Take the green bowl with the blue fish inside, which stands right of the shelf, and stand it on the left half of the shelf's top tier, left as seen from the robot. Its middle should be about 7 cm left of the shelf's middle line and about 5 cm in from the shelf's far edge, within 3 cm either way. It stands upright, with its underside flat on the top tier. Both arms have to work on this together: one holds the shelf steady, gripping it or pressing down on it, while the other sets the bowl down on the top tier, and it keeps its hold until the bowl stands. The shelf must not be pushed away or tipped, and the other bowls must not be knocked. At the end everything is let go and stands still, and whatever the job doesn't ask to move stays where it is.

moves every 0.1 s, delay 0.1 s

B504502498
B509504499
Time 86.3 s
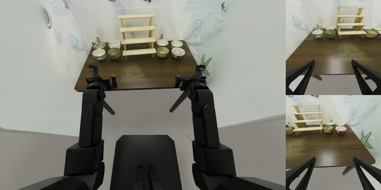C560 R560593341498533594600501501099e573606225 L445594341497535594600499503099e437606224

B513506500
B517508500
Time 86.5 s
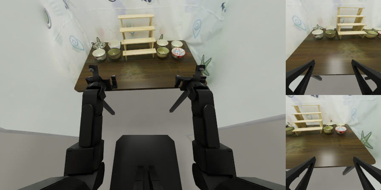C560 R559593342498533594600501501099e573606225 L445594342497535594600499503099e437606225

B518509500
B519510500
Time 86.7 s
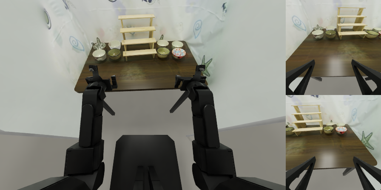C560 R560595338499533594600501501099e572609221 L445597339498535594600499503099e437609222

B519510500
B518510500
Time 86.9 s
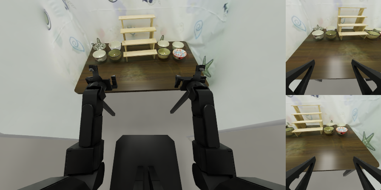C560 R562594340499533594600501501099e574608223 L447596341498535594600499503099e439608224

B518510500
B518509500
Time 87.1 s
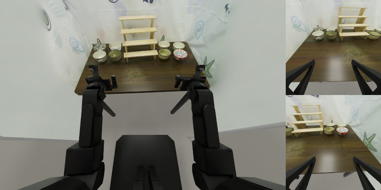C560 R560594338498533594600501501099e573607221 L445595338497535594600499503099e437607221

B518509500
B519509500
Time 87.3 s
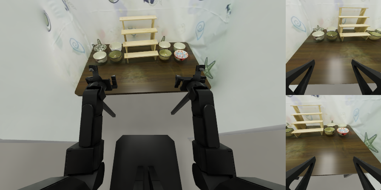C560 R560594337499533594600501501099e573608220 L446596338498535594600499503099e437608221

B519510500
B519510500
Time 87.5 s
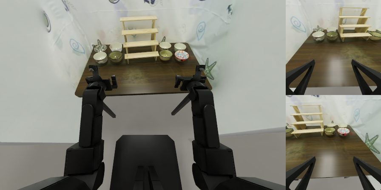C560 R563593339498533594600501501099e576606223 L448594339497535594600499504099e440606222

B518510500
B518510500
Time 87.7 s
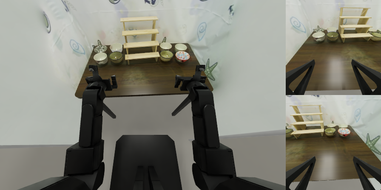C560 R561596338498533594600501502099e575610221 L447598338497535594600499504099e439610221

B518509500
B518509500
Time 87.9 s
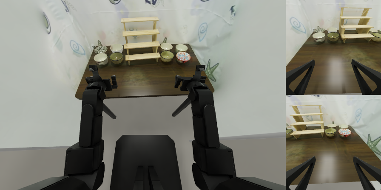C561 R562595337499533594600501501099e574609220 L447597338498535594600499503099e439609221

B518509500
B518509500
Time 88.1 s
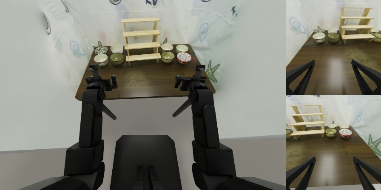C560 R562594338499533594600501501099e575608221 L448596338498535594600499503099e439608221

B519510500
B519510500
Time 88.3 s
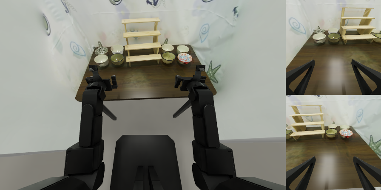C560 R560594340498533594600501501099e574608223 L446595340497535594600499504099e438607223

B519510500
B519510500
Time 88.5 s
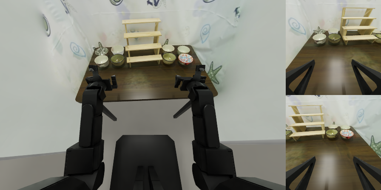C560 R560593339498533594600501502099e573607222 L445594339497535594600499504099e438607222

B518509500
B518509500
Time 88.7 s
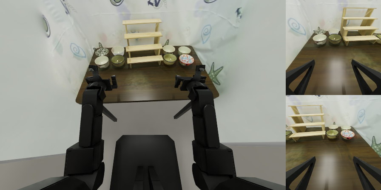C560 R561597339498533594600501502099e575610222 L447598338497535594600499504099e439610221

B518509500
B518509500
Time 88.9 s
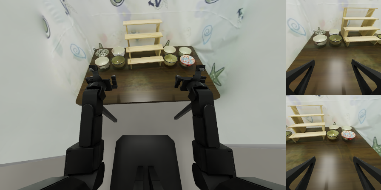C560 R561595336498533594600501502099e574609220 L446597336497535594600499504099e439609219

B518510500
B518510500
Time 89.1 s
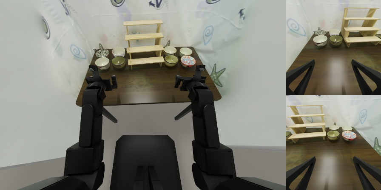C560 R558592339501533594600501499099e568606222 L444594342500535594600499501099e433606225

B518510500
B519509500
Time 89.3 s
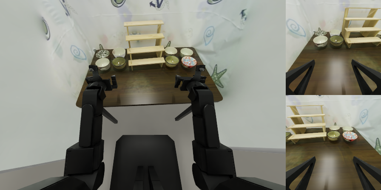C561 R560593336497533594600501503099e575607220 L445595334496535594600499505099e439607217

B519509500
B519509500
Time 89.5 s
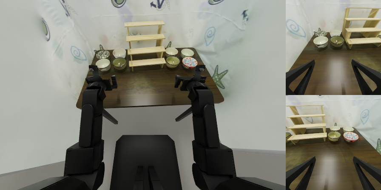C560 R558594340498533594600501501099e571607223 L443595340497535594600499503099e435607223

B519509500
B518510500
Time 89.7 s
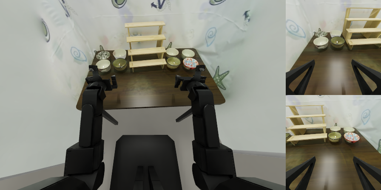C560 R561594338498533594600501501099e575607221 L447595338497535594600499504099e439607221

B518510500
B518510500
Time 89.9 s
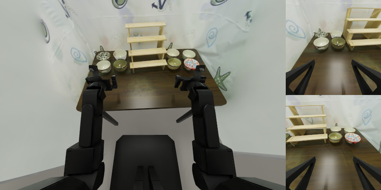C560 R561594338499533594600501501099e574608222 L447595339498535594600499503099e438608222

B518510500
B518509500
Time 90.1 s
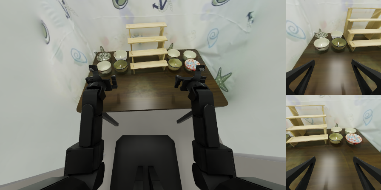C561 R560594337498533594600501502099e574607221 L445595337496535594600499504099e438607220

B519509500
B519509500
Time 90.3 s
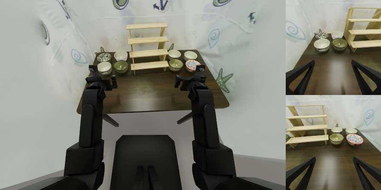C561 R561595339498533594600501502099e575609222 L446597338497535594600499504099e439609221

B519509500
B518510500
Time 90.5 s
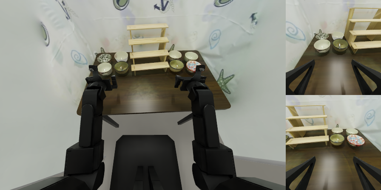C560 R557595338498533594600501502099e571609222 L443597338497535594600499504099e436609221

B518510500
B518510500
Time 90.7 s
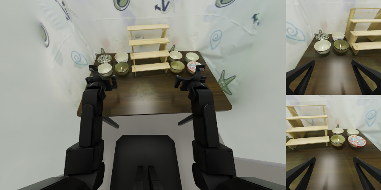C560 R560595338499533594600501501099e573609222 L445597339497535594600499503099e437609222

B518509500
B519509500
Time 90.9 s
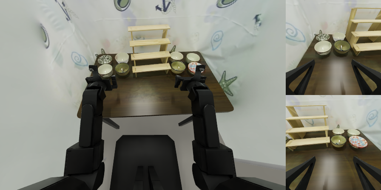C560 R560593338498533594600501502099e573607222 L445595338497535594600499504099e437607221

B519509500
B519509500
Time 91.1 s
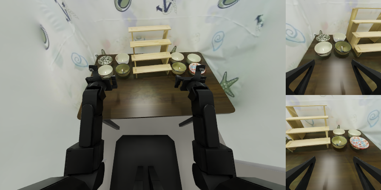C560 R559595337499533594600501501099e572608220 L445596337498535594600499503099e436608221

B518510500
B518510500
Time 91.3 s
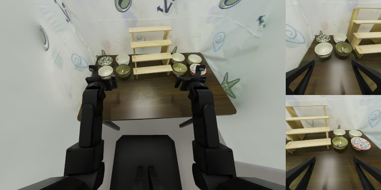C560 R560595338499533594600501501099e573609222 L445597339497535594600499503099e437609222

B518510500
B518510500
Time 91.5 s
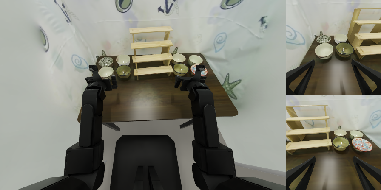C560 R559594339500533594600501500099e571608222 L445596341499535594600499502099e435608224

B518509500
B518509500
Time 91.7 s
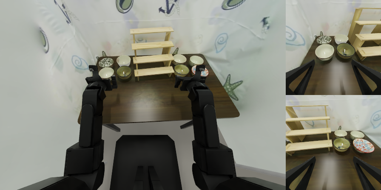C560 R561594339499533594600501501099e573607222 L446595340498535594600499503099e438607223

B519509500
B519509500
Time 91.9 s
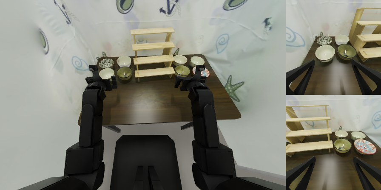C560 R561594339499533594600501501099e573607222 L446595340498535594600499503099e438607223

B519510500
B519510500
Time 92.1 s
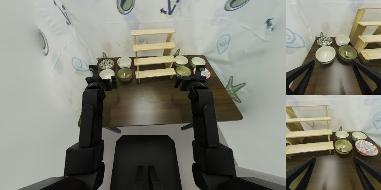C560 R559592340497533594600501503099e574606224 L444593339496535594600499505099e439606222

B518510500
B518510500
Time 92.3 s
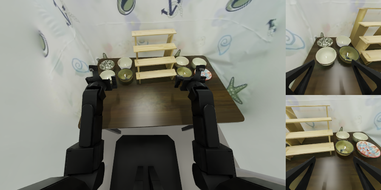C560 R561595336499533594600501501099e573608220 L446596337498535594600499503099e437608221

B518509500
B518509500
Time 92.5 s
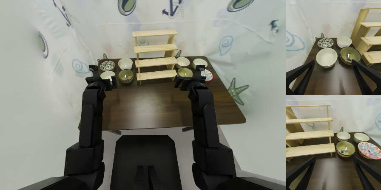C560 R565594340499533594600501501099e578607224 L450595341497535594600499503099e442607224

B518509500
B514507500
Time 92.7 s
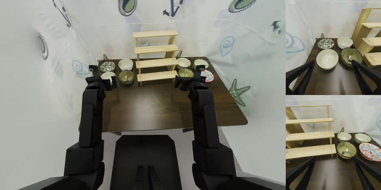C560 R560595337499533594600501501099e572609221 L445596338498535594600499503099e437609221

B510505500
B505503500
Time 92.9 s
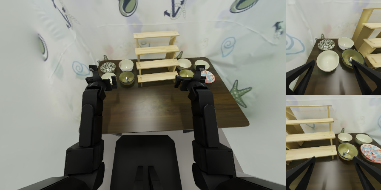C560 R561595338498533594600501502099e574609222 L446596338497535594600499504099e439609221

hold
hold
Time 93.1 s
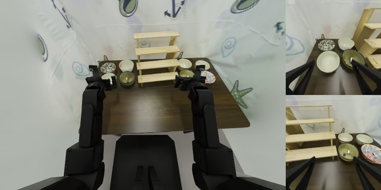C560 R561595338498533594600501502099e574609221 L446596338497535594600499504099e439609221

hold
R509503504496506503491 L513498506496503501486
R517508507492511506491 L526496512492505501486
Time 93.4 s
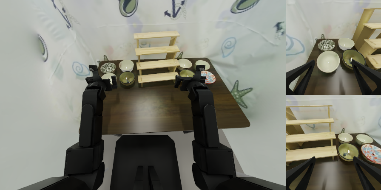C560 R562596337500537593600502499095e573609222 L447598337497539592600499503092e439609222

R517505511494512507486 L536490519493507501469
R516508512494511506490 L539489520494507501477
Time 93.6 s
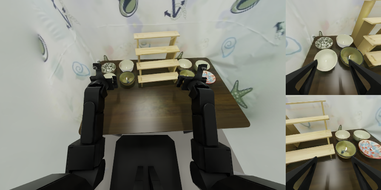C560 R565595339506540592599507491086e571609224 L452596340500544590600501499073e440609227

R515515509492510505495 L540495518492507501489
R510512507494506503500 L527498512495505500500
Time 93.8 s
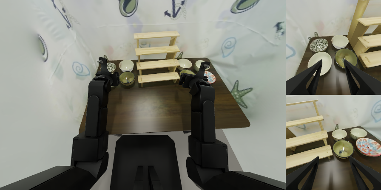C560 R569597340511544589598509483080e569610227 L460596343504550586600502495060e442609234

R510511508494506504491e501499513 L526496513495505500477
R514513508493508505491e502498516 L530499513491506501476
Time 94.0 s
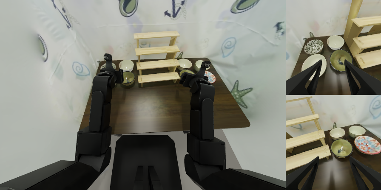C560 R571598340514547587597512478076e568610229 L463596345506554584600502492049e444608239

R513513511493508504495 L541493519492507500488
R509510508494505503500 L528492514496505500500
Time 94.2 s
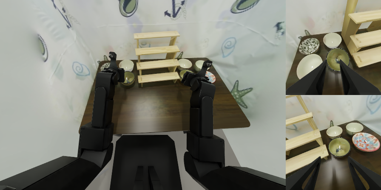C560 R573599342516551584595514473070e568609231 L470594348509559580599502488035e446607244

R511511508494506503490 L527497512495505500478e502492526
R513513508493509505490 L530500513491505501477e501489532
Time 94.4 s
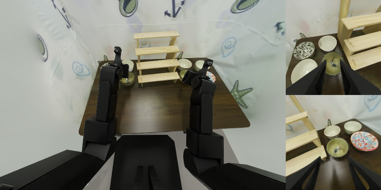C560 R575600342518554582594514470066e567609234 L474594350511561578599501486025e447606250

R514514510492510506495 L539496518491508502488
R508511508495506504500e505497514 L523493515496505501500
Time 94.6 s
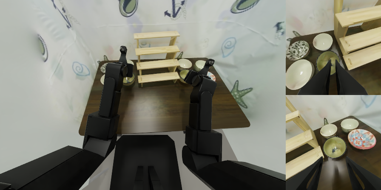C560 R578602344522558578591516462060e566609237 L480593353513567573598503481012e448604256

R509511507494506503491e508496514 L526501513496504500488
R512515507491507504491 L532507515494504500488
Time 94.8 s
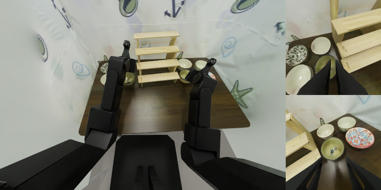C560 R580603344524561575589518457056e567609239 L482592356514568572598502479002e450602261

R513512511492508504495 L538508517494505500500e509486528
R513511511493509504491 L533504519497503500500e505486527
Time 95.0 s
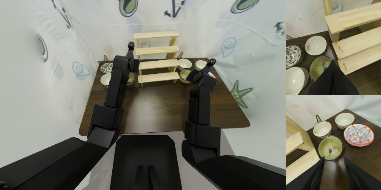C560 R582604346526565571586518452051e567608243 L490594359517571569597500477000e451600265

R514513508493509505491 L524509516499502502500
R510513507493507505495e505495516 L517514512
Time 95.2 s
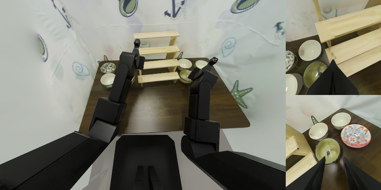C560 R585605347529569567582519446041e567607246 L494595363517571569597501476000e452598268

R508511506494505503500e507495514 L518511509
R506509506495503501500 L516503508e499492513
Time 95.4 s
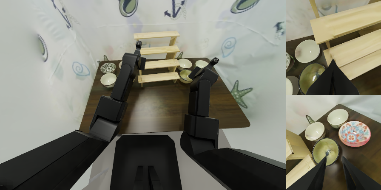C560 R586607347529572564579520442041e567607248 L497598364517572568597501475000e454598270

R507509506495504502490 L510500504e492492512
R507508506495504502490 L505499501
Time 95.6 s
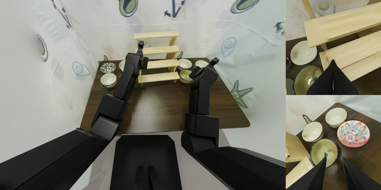C560 R587608348529573561577520440037e568606250 L501597365518571568597499475000e454597272

R508508506495504502495 L494502502
R509509504495505503500 L496502502
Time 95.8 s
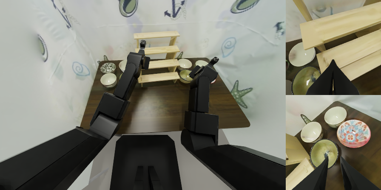C560 R588608349530575559576519438031e568605252 L500598365517571568597500475000e453596272

R510509504495506502500 L498501501
R509508505495505502500e507495511 L498501501e488494507
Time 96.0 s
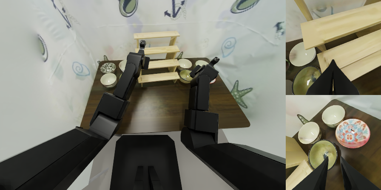C560 R590609349531577556573519434031e568605254 L500598365517571568597500475000e452596273

R506508504496503502500e508495509 L498500501e486494507
R506505503 L495499502
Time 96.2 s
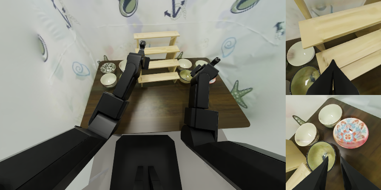C560 R592609349532578554570519431031e568604255 L500598365517572568597501475000e451595274

R500505503
R498505503
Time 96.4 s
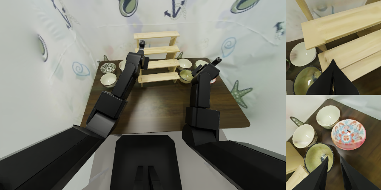C560 R592610349532578553570518431031e569604255 L499598366517572568597501475000e450595274

R498505503 L502500499
R498505503
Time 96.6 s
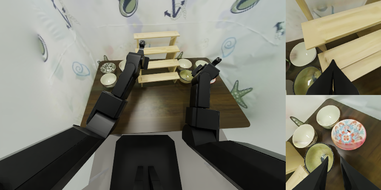C560 R592610349532578553570518431031e569604255 L499598366517572568597501475000e450595274

R499503503
hold
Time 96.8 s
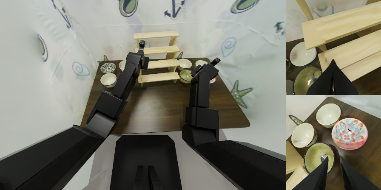C560 R592611350532579552570518431031e569604256 L500598365517572568597501475000e450595274

hold
hold
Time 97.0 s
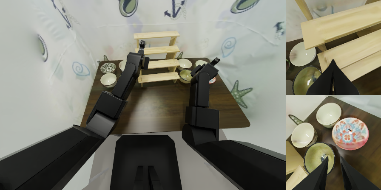C560 R592611350532579552570518431031e569604256 L500598365517572568597501475000e450595274

hold
R501512504 L500504502
R500525508 L501508504
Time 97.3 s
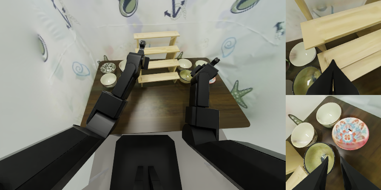C560 R592612351532578554570519431031e569604256 L500598366517571568597501475000e450595274

R500532506 L501512502
R500530505 L501511500
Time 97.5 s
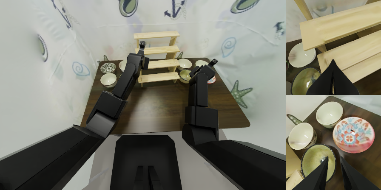C560 R592617353533578553571517432031e569604256 L500600367517571568597501475000e450595274

R500520503 L501509498e494498501
R499513501 L501509497e493498501
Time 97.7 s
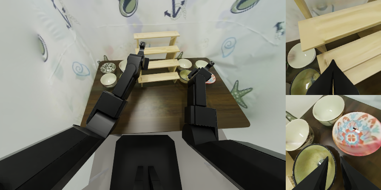C560 R593622354533579552571516431031e569604256 L500600367518570569597499476000e449594275

R498506500 L500511497
R497503500 L500510497
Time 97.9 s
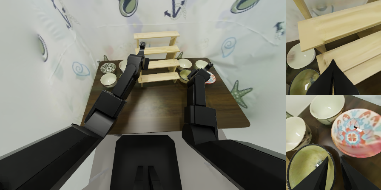C560 R593623354533579552571516431031e569604256 L500600367517570569597501475000e448594275

R497502500e502499500 L500510497
R497501500e502499500 L500508498
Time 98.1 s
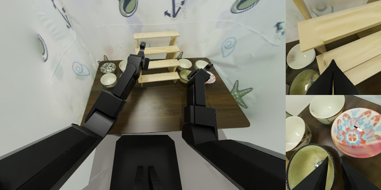C560 R593623354532579552570518431031e569604256 L500600367517570570597501475000e448594275

R499500500500500500469 L500508497
R501500499500500500469 L500508497
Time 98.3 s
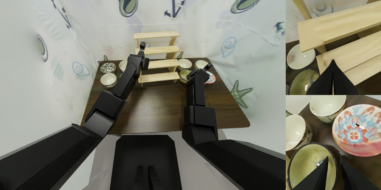C560 R592623354531579552570518431017e569604256 L500600367517570570597501475000e448594275

R501500499500500500483 L500508498
R500501499500500500490 L500508498
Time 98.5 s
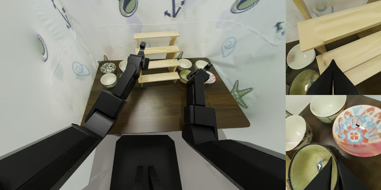C560 R592623354531579553570518431011e569604256 L500600367517570570597501475000e448594275

R500501499500500500490 L500508498
R500500499500500500490 L500508498
R505498497 L500508498
R509497495 L500508498
R510492495 L499508497
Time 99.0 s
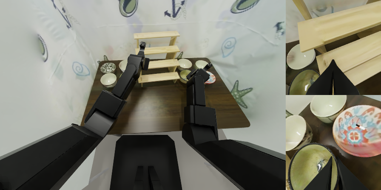C560 R592623355531579553571518432011e570603256 L500600367518569570597501475000e448594275

R509487495 L499507498e495498501
R507473496 L499508498e494497502
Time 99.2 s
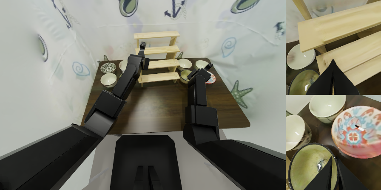C560 R593623354530581551571517432011e571603256 L500600367518569570597500476000e448593276

R506463497 L499507498
R506456502505501498490 L499507497
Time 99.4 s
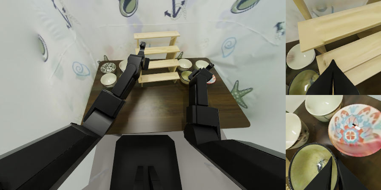C560 R594622351529584546570515430011e572603256 L500600368518569570597501475000e447593276

R505453507507497498490 L499507497
R503454512508494498490 L499508497
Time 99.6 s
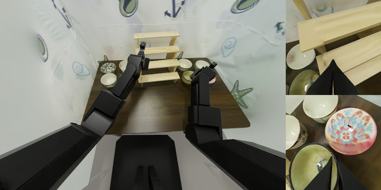C560 R595618351529584546571514431011e574602257 L500600368518569570597501475000e447593276

R505458510508494498490 L499507497
R503463508508495499490 L499507497
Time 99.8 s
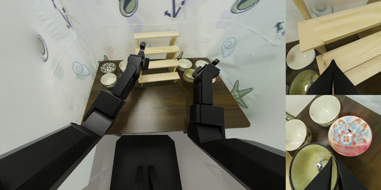C560 R597614352528583548573514433011e576602258 L500600368518569570597501475000e447593276

R501466507507496499490 L499508497
R500468507507496499490 L499507497
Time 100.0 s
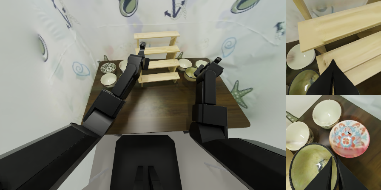C560 R597613352526583549575514435010e578601258 L500600368518569570597501475000e447593276

R500467508507496498490 L499507497e494497502
R500468507507496498490 L499508497e494497502
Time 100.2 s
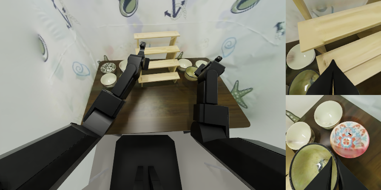C560 R597611352525583549576514437010e579601258 L500600368518570570597499476000e446593277

R500467507507496499490 L499507497
R500470506507497499490 L499507497
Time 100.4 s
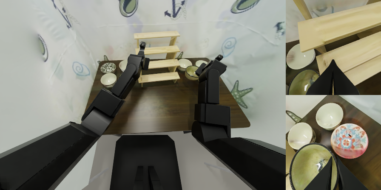C560 R598610353524583550578514439010e580600258 L500600368518570570597500475000e446592277

R500472506507498499490 L499507497
R498475505507499499490 L499507497
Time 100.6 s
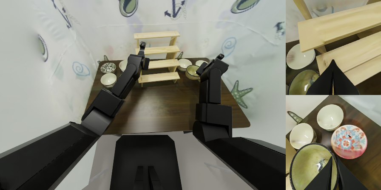C560 R598609353524583550578515439010e581600258 L500600368518570570597500475000e446592277

R498476505507499499490 L499507497
R498476505507499499490 L499507497
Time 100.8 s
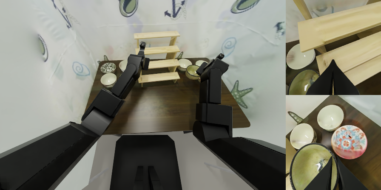C560 R598609353524583550578515439010e581600259 L500600368518570570597500475000e446592277

R498476505507499499490 L499508497
R499482504505499499490 L499507497
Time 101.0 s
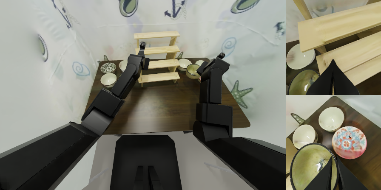C560 R598605353524581553578517440010e581600259 L500600368518570570597500475000e446592277

R499490502 L499507497
R500496500 L499507497
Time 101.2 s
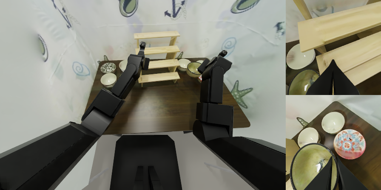C560 R598603354524580555579517441010e581600259 L500600368518570570597500475000e446592277

R499498500 L499507497
L499507497
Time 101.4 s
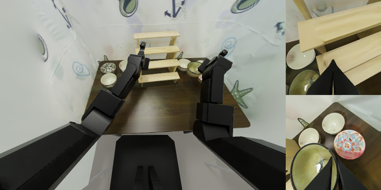C560 R597603354524580555579518441010e581600259 L500600368518570570597500475000e446592277

L499507497
L499507497
L499507497
R501488502499493501490 L499507497
R502476505499486501490 L499507497
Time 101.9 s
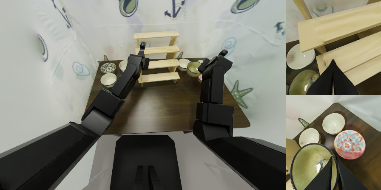C560 R596603354519581555582518445010e583599259 L500600368518570570597500475000e446592277

R510462508501484500490 L499507497
R509459509502483501490 L499507497
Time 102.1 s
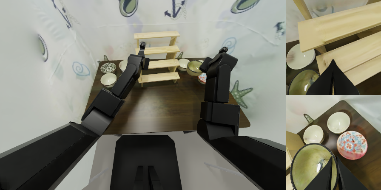C560 R596597356510582557588519457010e589596261 L500600368518570570597500475000e446592277

R507461510501484501490 L499507497
R504464510500484502490e539471513 L499507497
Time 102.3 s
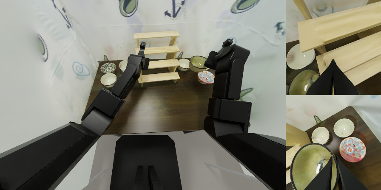C560 R596589357501582558594519470010e595592263 L500600368518570570597500475000e446592277

R494462517500485502490e548458518 L499507497
R488465521498486498490 L498507497
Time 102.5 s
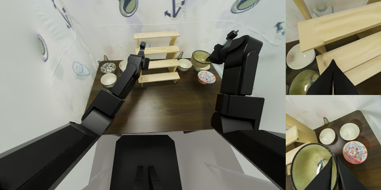C560 R594580360492580560596523482010e603585266 L500600368518569570597500475000e446592277

R477478523497491499490 L499507497
R473492522496496501490e502476526 L499507497
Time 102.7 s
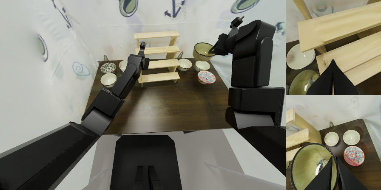C560 R589569364489578561597521491010e608578271 L500600368518569570597500475000e446592277

R474505520494498501490e498480523 L499507497
R488508515494500500490 L499507497
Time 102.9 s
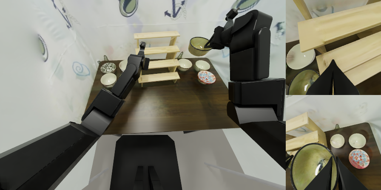C560 R581569367486579559598521495010e608574276 L500600368518569570597500475000e446592277

R489505516496502501490 L499507497
R482505519496503502490e493485520 L499507497
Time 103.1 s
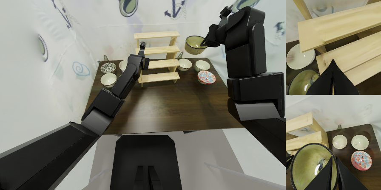C560 R580567369486579560598521495010e608571279 L500600368518569570597500475000e446592277

R471504522495501502490e490480525 L499507497
R482506515495500500490 L499507497
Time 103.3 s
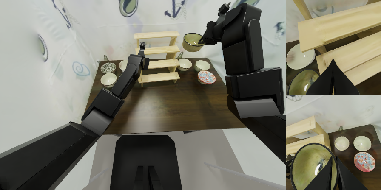C560 R572566372486580559598520496010e607568283 L500600368518569570597500475000e446592277

R486506516496503501490 L499507497
R482507519495504501490e489483520 L498507497
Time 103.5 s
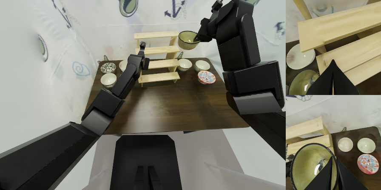C560 R570565374485579559598521496010e605565286 L500600368518569570597500475000e446592277

R472502524496502501490e485477526 L499507497
R483503517496501499490 L498507497
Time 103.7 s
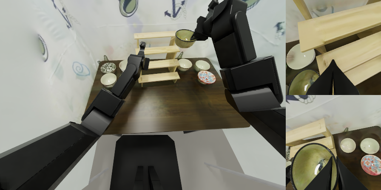C560 R563563378485579559598521497010e603562290 L500600368518569570597500475000e446592277

R485505517495503501490 L498507497
R482506519495503501490e485482519 L498507497
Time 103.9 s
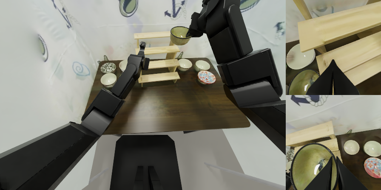C560 R560562379484580559598522496010e601559293 L500600368518569570597500475000e446592277

R474501524496502500490e480476524 L498507498
R485503517496502499490 L499507497
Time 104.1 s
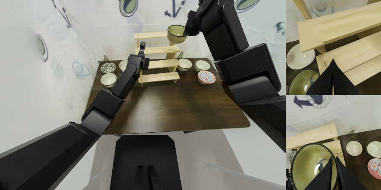C560 R553560383484580558598522498010e598556297 L500600368518569570597500475000e446592277

R486505518496504500490 L498507498
R483506520496504500490 L498507497
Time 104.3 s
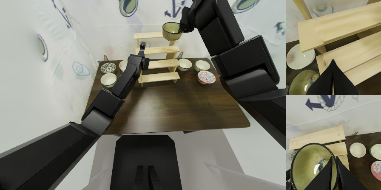C560 R549559385483580558597522497010e594553300 L500600368518569570597500475000e446592277

R475500524496503500490e476475521 L498507497
R482502517496503500490e484477516 L499507497
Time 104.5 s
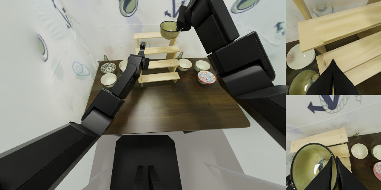C560 R542558389482579558597524498010e591550303 L500600368518569570597500475000e446592277

R489502517496503498490 L498507497
R486504521496504500490 L499507497
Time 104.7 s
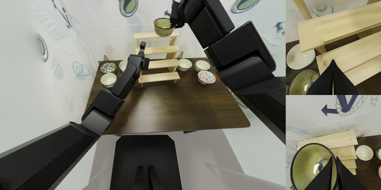C560 R539556390483580558597522498010e587546306 L500600368518569570597500475000e446592277

R478501524496504500490 L498507497
R480502516497502500490 L498507498
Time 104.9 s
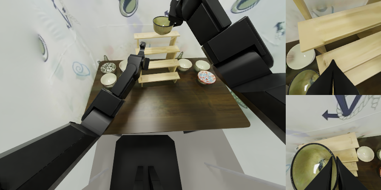C560 R534554394483580558597523497010e582544308 L500600368518569570597500475000e446592277

R483507515496503500490 L498507497
R486513518496504499490e476482510 L498507497
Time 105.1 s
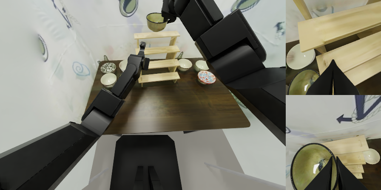C560 R528553396482579559597523499010e577541310 L500600368518569570597500475000e446592277

R484512519495504499490e474479510 L498508497
R485509513496503498490 L498508497
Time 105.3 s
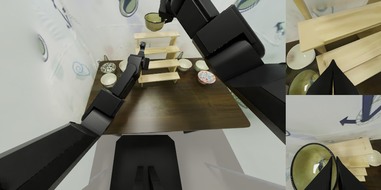C560 R524554399483580558597522498010e573538312 L500600368518569570597500475000e446592277

R491513510496504499490 L498507497
R498518509496504499490 L498507497
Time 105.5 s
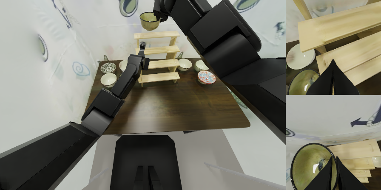C560 R519554400482580558597523499010e570537313 L500600368518569570597500475000e446592277

R500519508496504500490 L498507497
R499516506496504500490 L498507497
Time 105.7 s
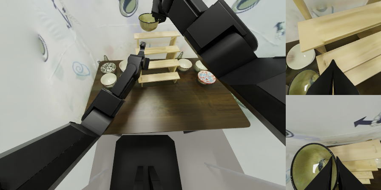C560 R518556402483580558597522498010e568536313 L500600368518569570597500475000e446592277

R499515505496503499490 L498508497
R500515505496503499490 L498507497
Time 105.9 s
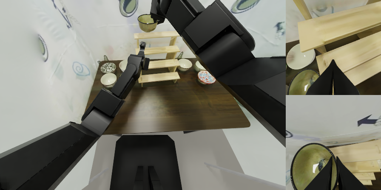C560 R517557402483580558597522498010e566537313 L500600368518569570597500475000e446592277

R501514505497504500490 L499507497
R501513505497503500490 L498507497
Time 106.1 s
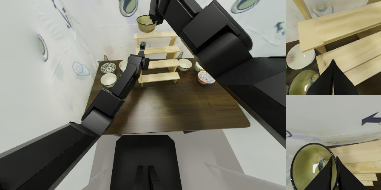C560 R516558403483580558598522498010e565537313 L500600368518569570597500475000e446592277

R500514504496503500490 L498507497
R503513504496503500490 L498507497
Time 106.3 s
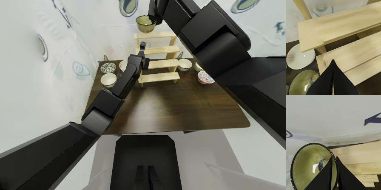C560 R515559403483580558598522498010e564537313 L500600368518569570597500475000e446592277

R505510503497503500490 L498507497
R507508503497504500490 L498507497
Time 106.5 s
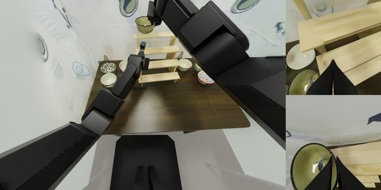C560 R514559403483580558598522498010e563537313 L500600368518569570597500475000e446592277

R507509503497504500490 L498508497
R506508502497503500490 L498507497
R506509502496503500490 L498507497
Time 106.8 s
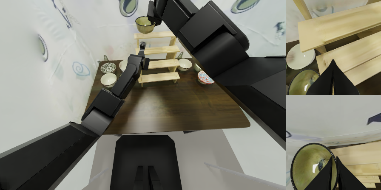C560 R515559403484580558598522497010e563537313 L500600368518569570597500475000e446592277

R505507502497502500490 L498507497
R503503502 L498507497
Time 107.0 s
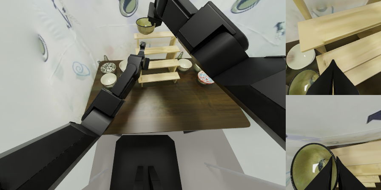C560 R516561404485581556598521495010e563537313 L500600368518569570597500475000e446592277

L498507497
L498507497
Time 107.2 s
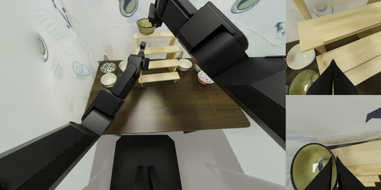C560 R516561404485581556597522495010e563536314 L500600368518569570597500475000e446592277

L498507497
L498507497
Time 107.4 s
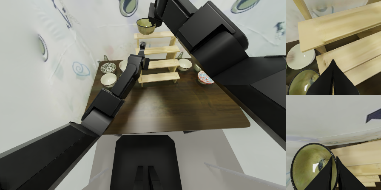C560 R516561404485581556597522495010e562536314 L500600368518569570597500475000e446592277

L498507497
L498507498
L498507497
R503504499 L498507497
R505508499 L498507498
R504511498 L498507497
R502512498 L498507497
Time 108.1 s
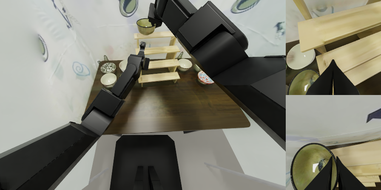C560 R516563404485582556597522495010e562537313 L500600368518569570597500475000e446592277

R502509498 L498507497
R502505499 L498507497
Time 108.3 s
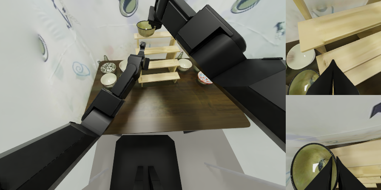C560 R516564404485582556597522495010e562538313 L500600368518569570597500475000e446592277

R502504499500500500522 L498507497
R502503499500500500522 L498507497
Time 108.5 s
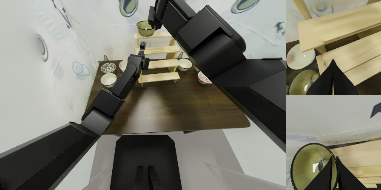C560 R516564404485582556597522495013e562538313 L500600368518569570597500475000e446592277

R502504499500500500518 L498508497
R502504499 L498507497
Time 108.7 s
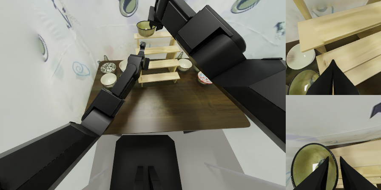C560 R516564404485581556597522495031e562538313 L500600368518569570597500475000e446592277

R502504499 L498507497
R502504499 L498507497
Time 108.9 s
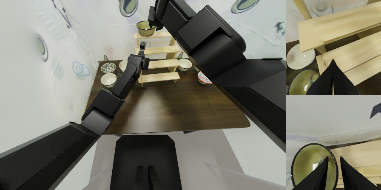C560 R516564404485581556597522495031e563538313 L500600368518569570597500475000e446592277

R502503499 L498507497
R502493498500500500505 L498507498
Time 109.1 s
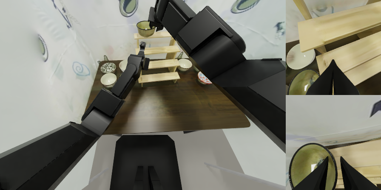C560 R517565404485582556597522494031e563539313 L500600368518569570597500475000e446592277

R502484497500500500505 L499507497
R503471494 L498507497
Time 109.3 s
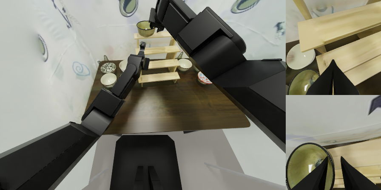C560 R518566403486583553597522493035e564538313 L500600368518569570597500475000e446592277

R503458491503498500500 L498507497
R503448487505498500500 L499496499
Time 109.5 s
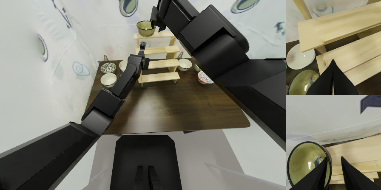C560 R520561401485584552597523491035e566537313 L500600368518569570597500475000e446592277

R502447482505497499500 L499485500e496491510
R500454481505496499500 L499470491e493492508
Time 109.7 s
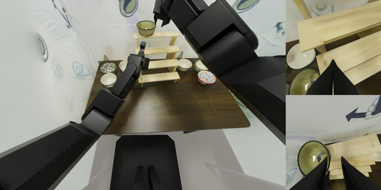C560 R523553398485584552597523491035e570535313 L500600367517572567597500475000e445591278

R501459481506497499500 L499456481
R498473488505497499500e515484499 L502459488505502498500
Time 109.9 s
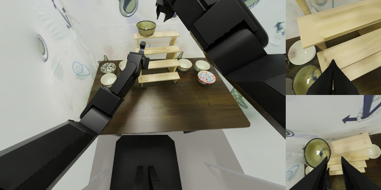C560 R525547394485584553597523491035e574533313 L499597363515576564597501476000e444590279

R493484495504497499500e508486500 L504472497506502497500
R494489497503497498500 L501486501504500499500
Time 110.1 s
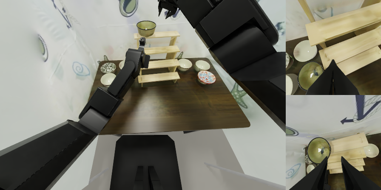C560 R525545394485583553597523492035e576531313 L500593362517574565597500475000e443590279

R492491497503497499500 L500489501503500499500
R492492497502498499500 L501489501503500499500
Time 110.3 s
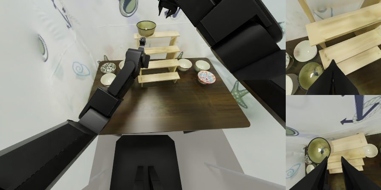C560 R525545394485583554597523492035e576530313 L500593362517574565597500475000e443590279

R493493497502498499500 L500488501503500500500
R494493498 L501490500
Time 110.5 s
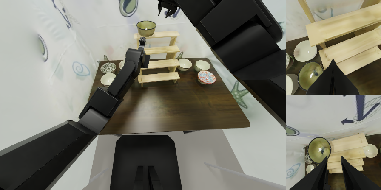C560 R524545393485583554597523493035e576530313 L500592361518573566597500474000e443590279

R495494498 L500493501
R497496499 L499495501
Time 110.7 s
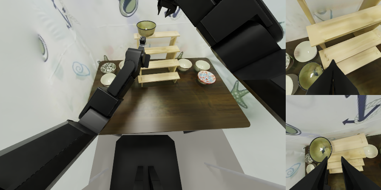C560 R524543393484582555597523494035e576530313 L500591361518573566597500474000e443590279

R499498500 L499496501
L499496501
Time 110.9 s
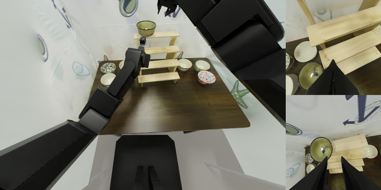C560 R523543393484582555597523494035e576530313 L500591361518572567597500474000e443590279

L499498501
hold
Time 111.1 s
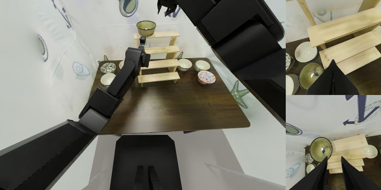C560 R523543393484582555597523494035e576529313 L500590362518572567597500474000e443590279

hold
hold
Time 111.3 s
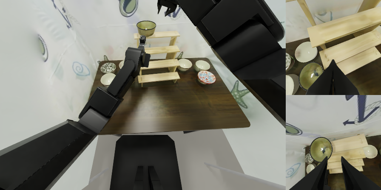C560 R523543393484582555597522494035e576529313 L500590362518572567597500474000e443590279

hold
hold
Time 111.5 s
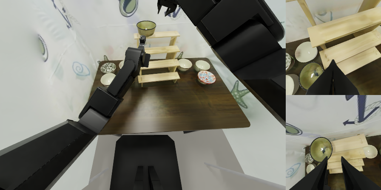C560 R523543393484582555597522494035e576529313 L500590362518572567597500474000e443590279

hold
hold
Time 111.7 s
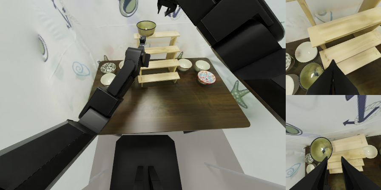C560 R523543393484582555597522494035e576529313 L500590362518572567597500474000e443590279

hold
hold
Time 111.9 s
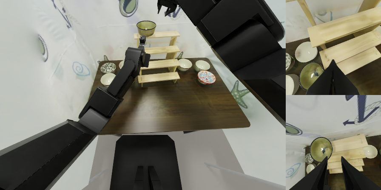C560 R523543393484582555597522494035e576529313 L500590362518572567597500474000e443590279

hold
hold
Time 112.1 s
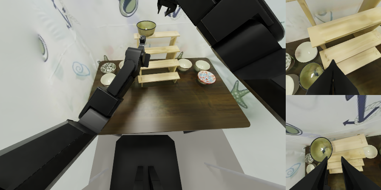C560 R523543393484582555597522494035e576529313 L500590362518572567597500474000e443590279

hold
hold
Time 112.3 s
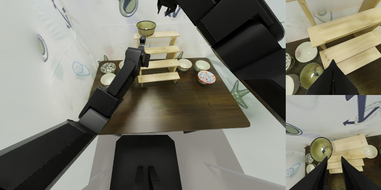C560 R523543393484582555597522494035e576529313 L500590362518572567597500474000e443590279

done
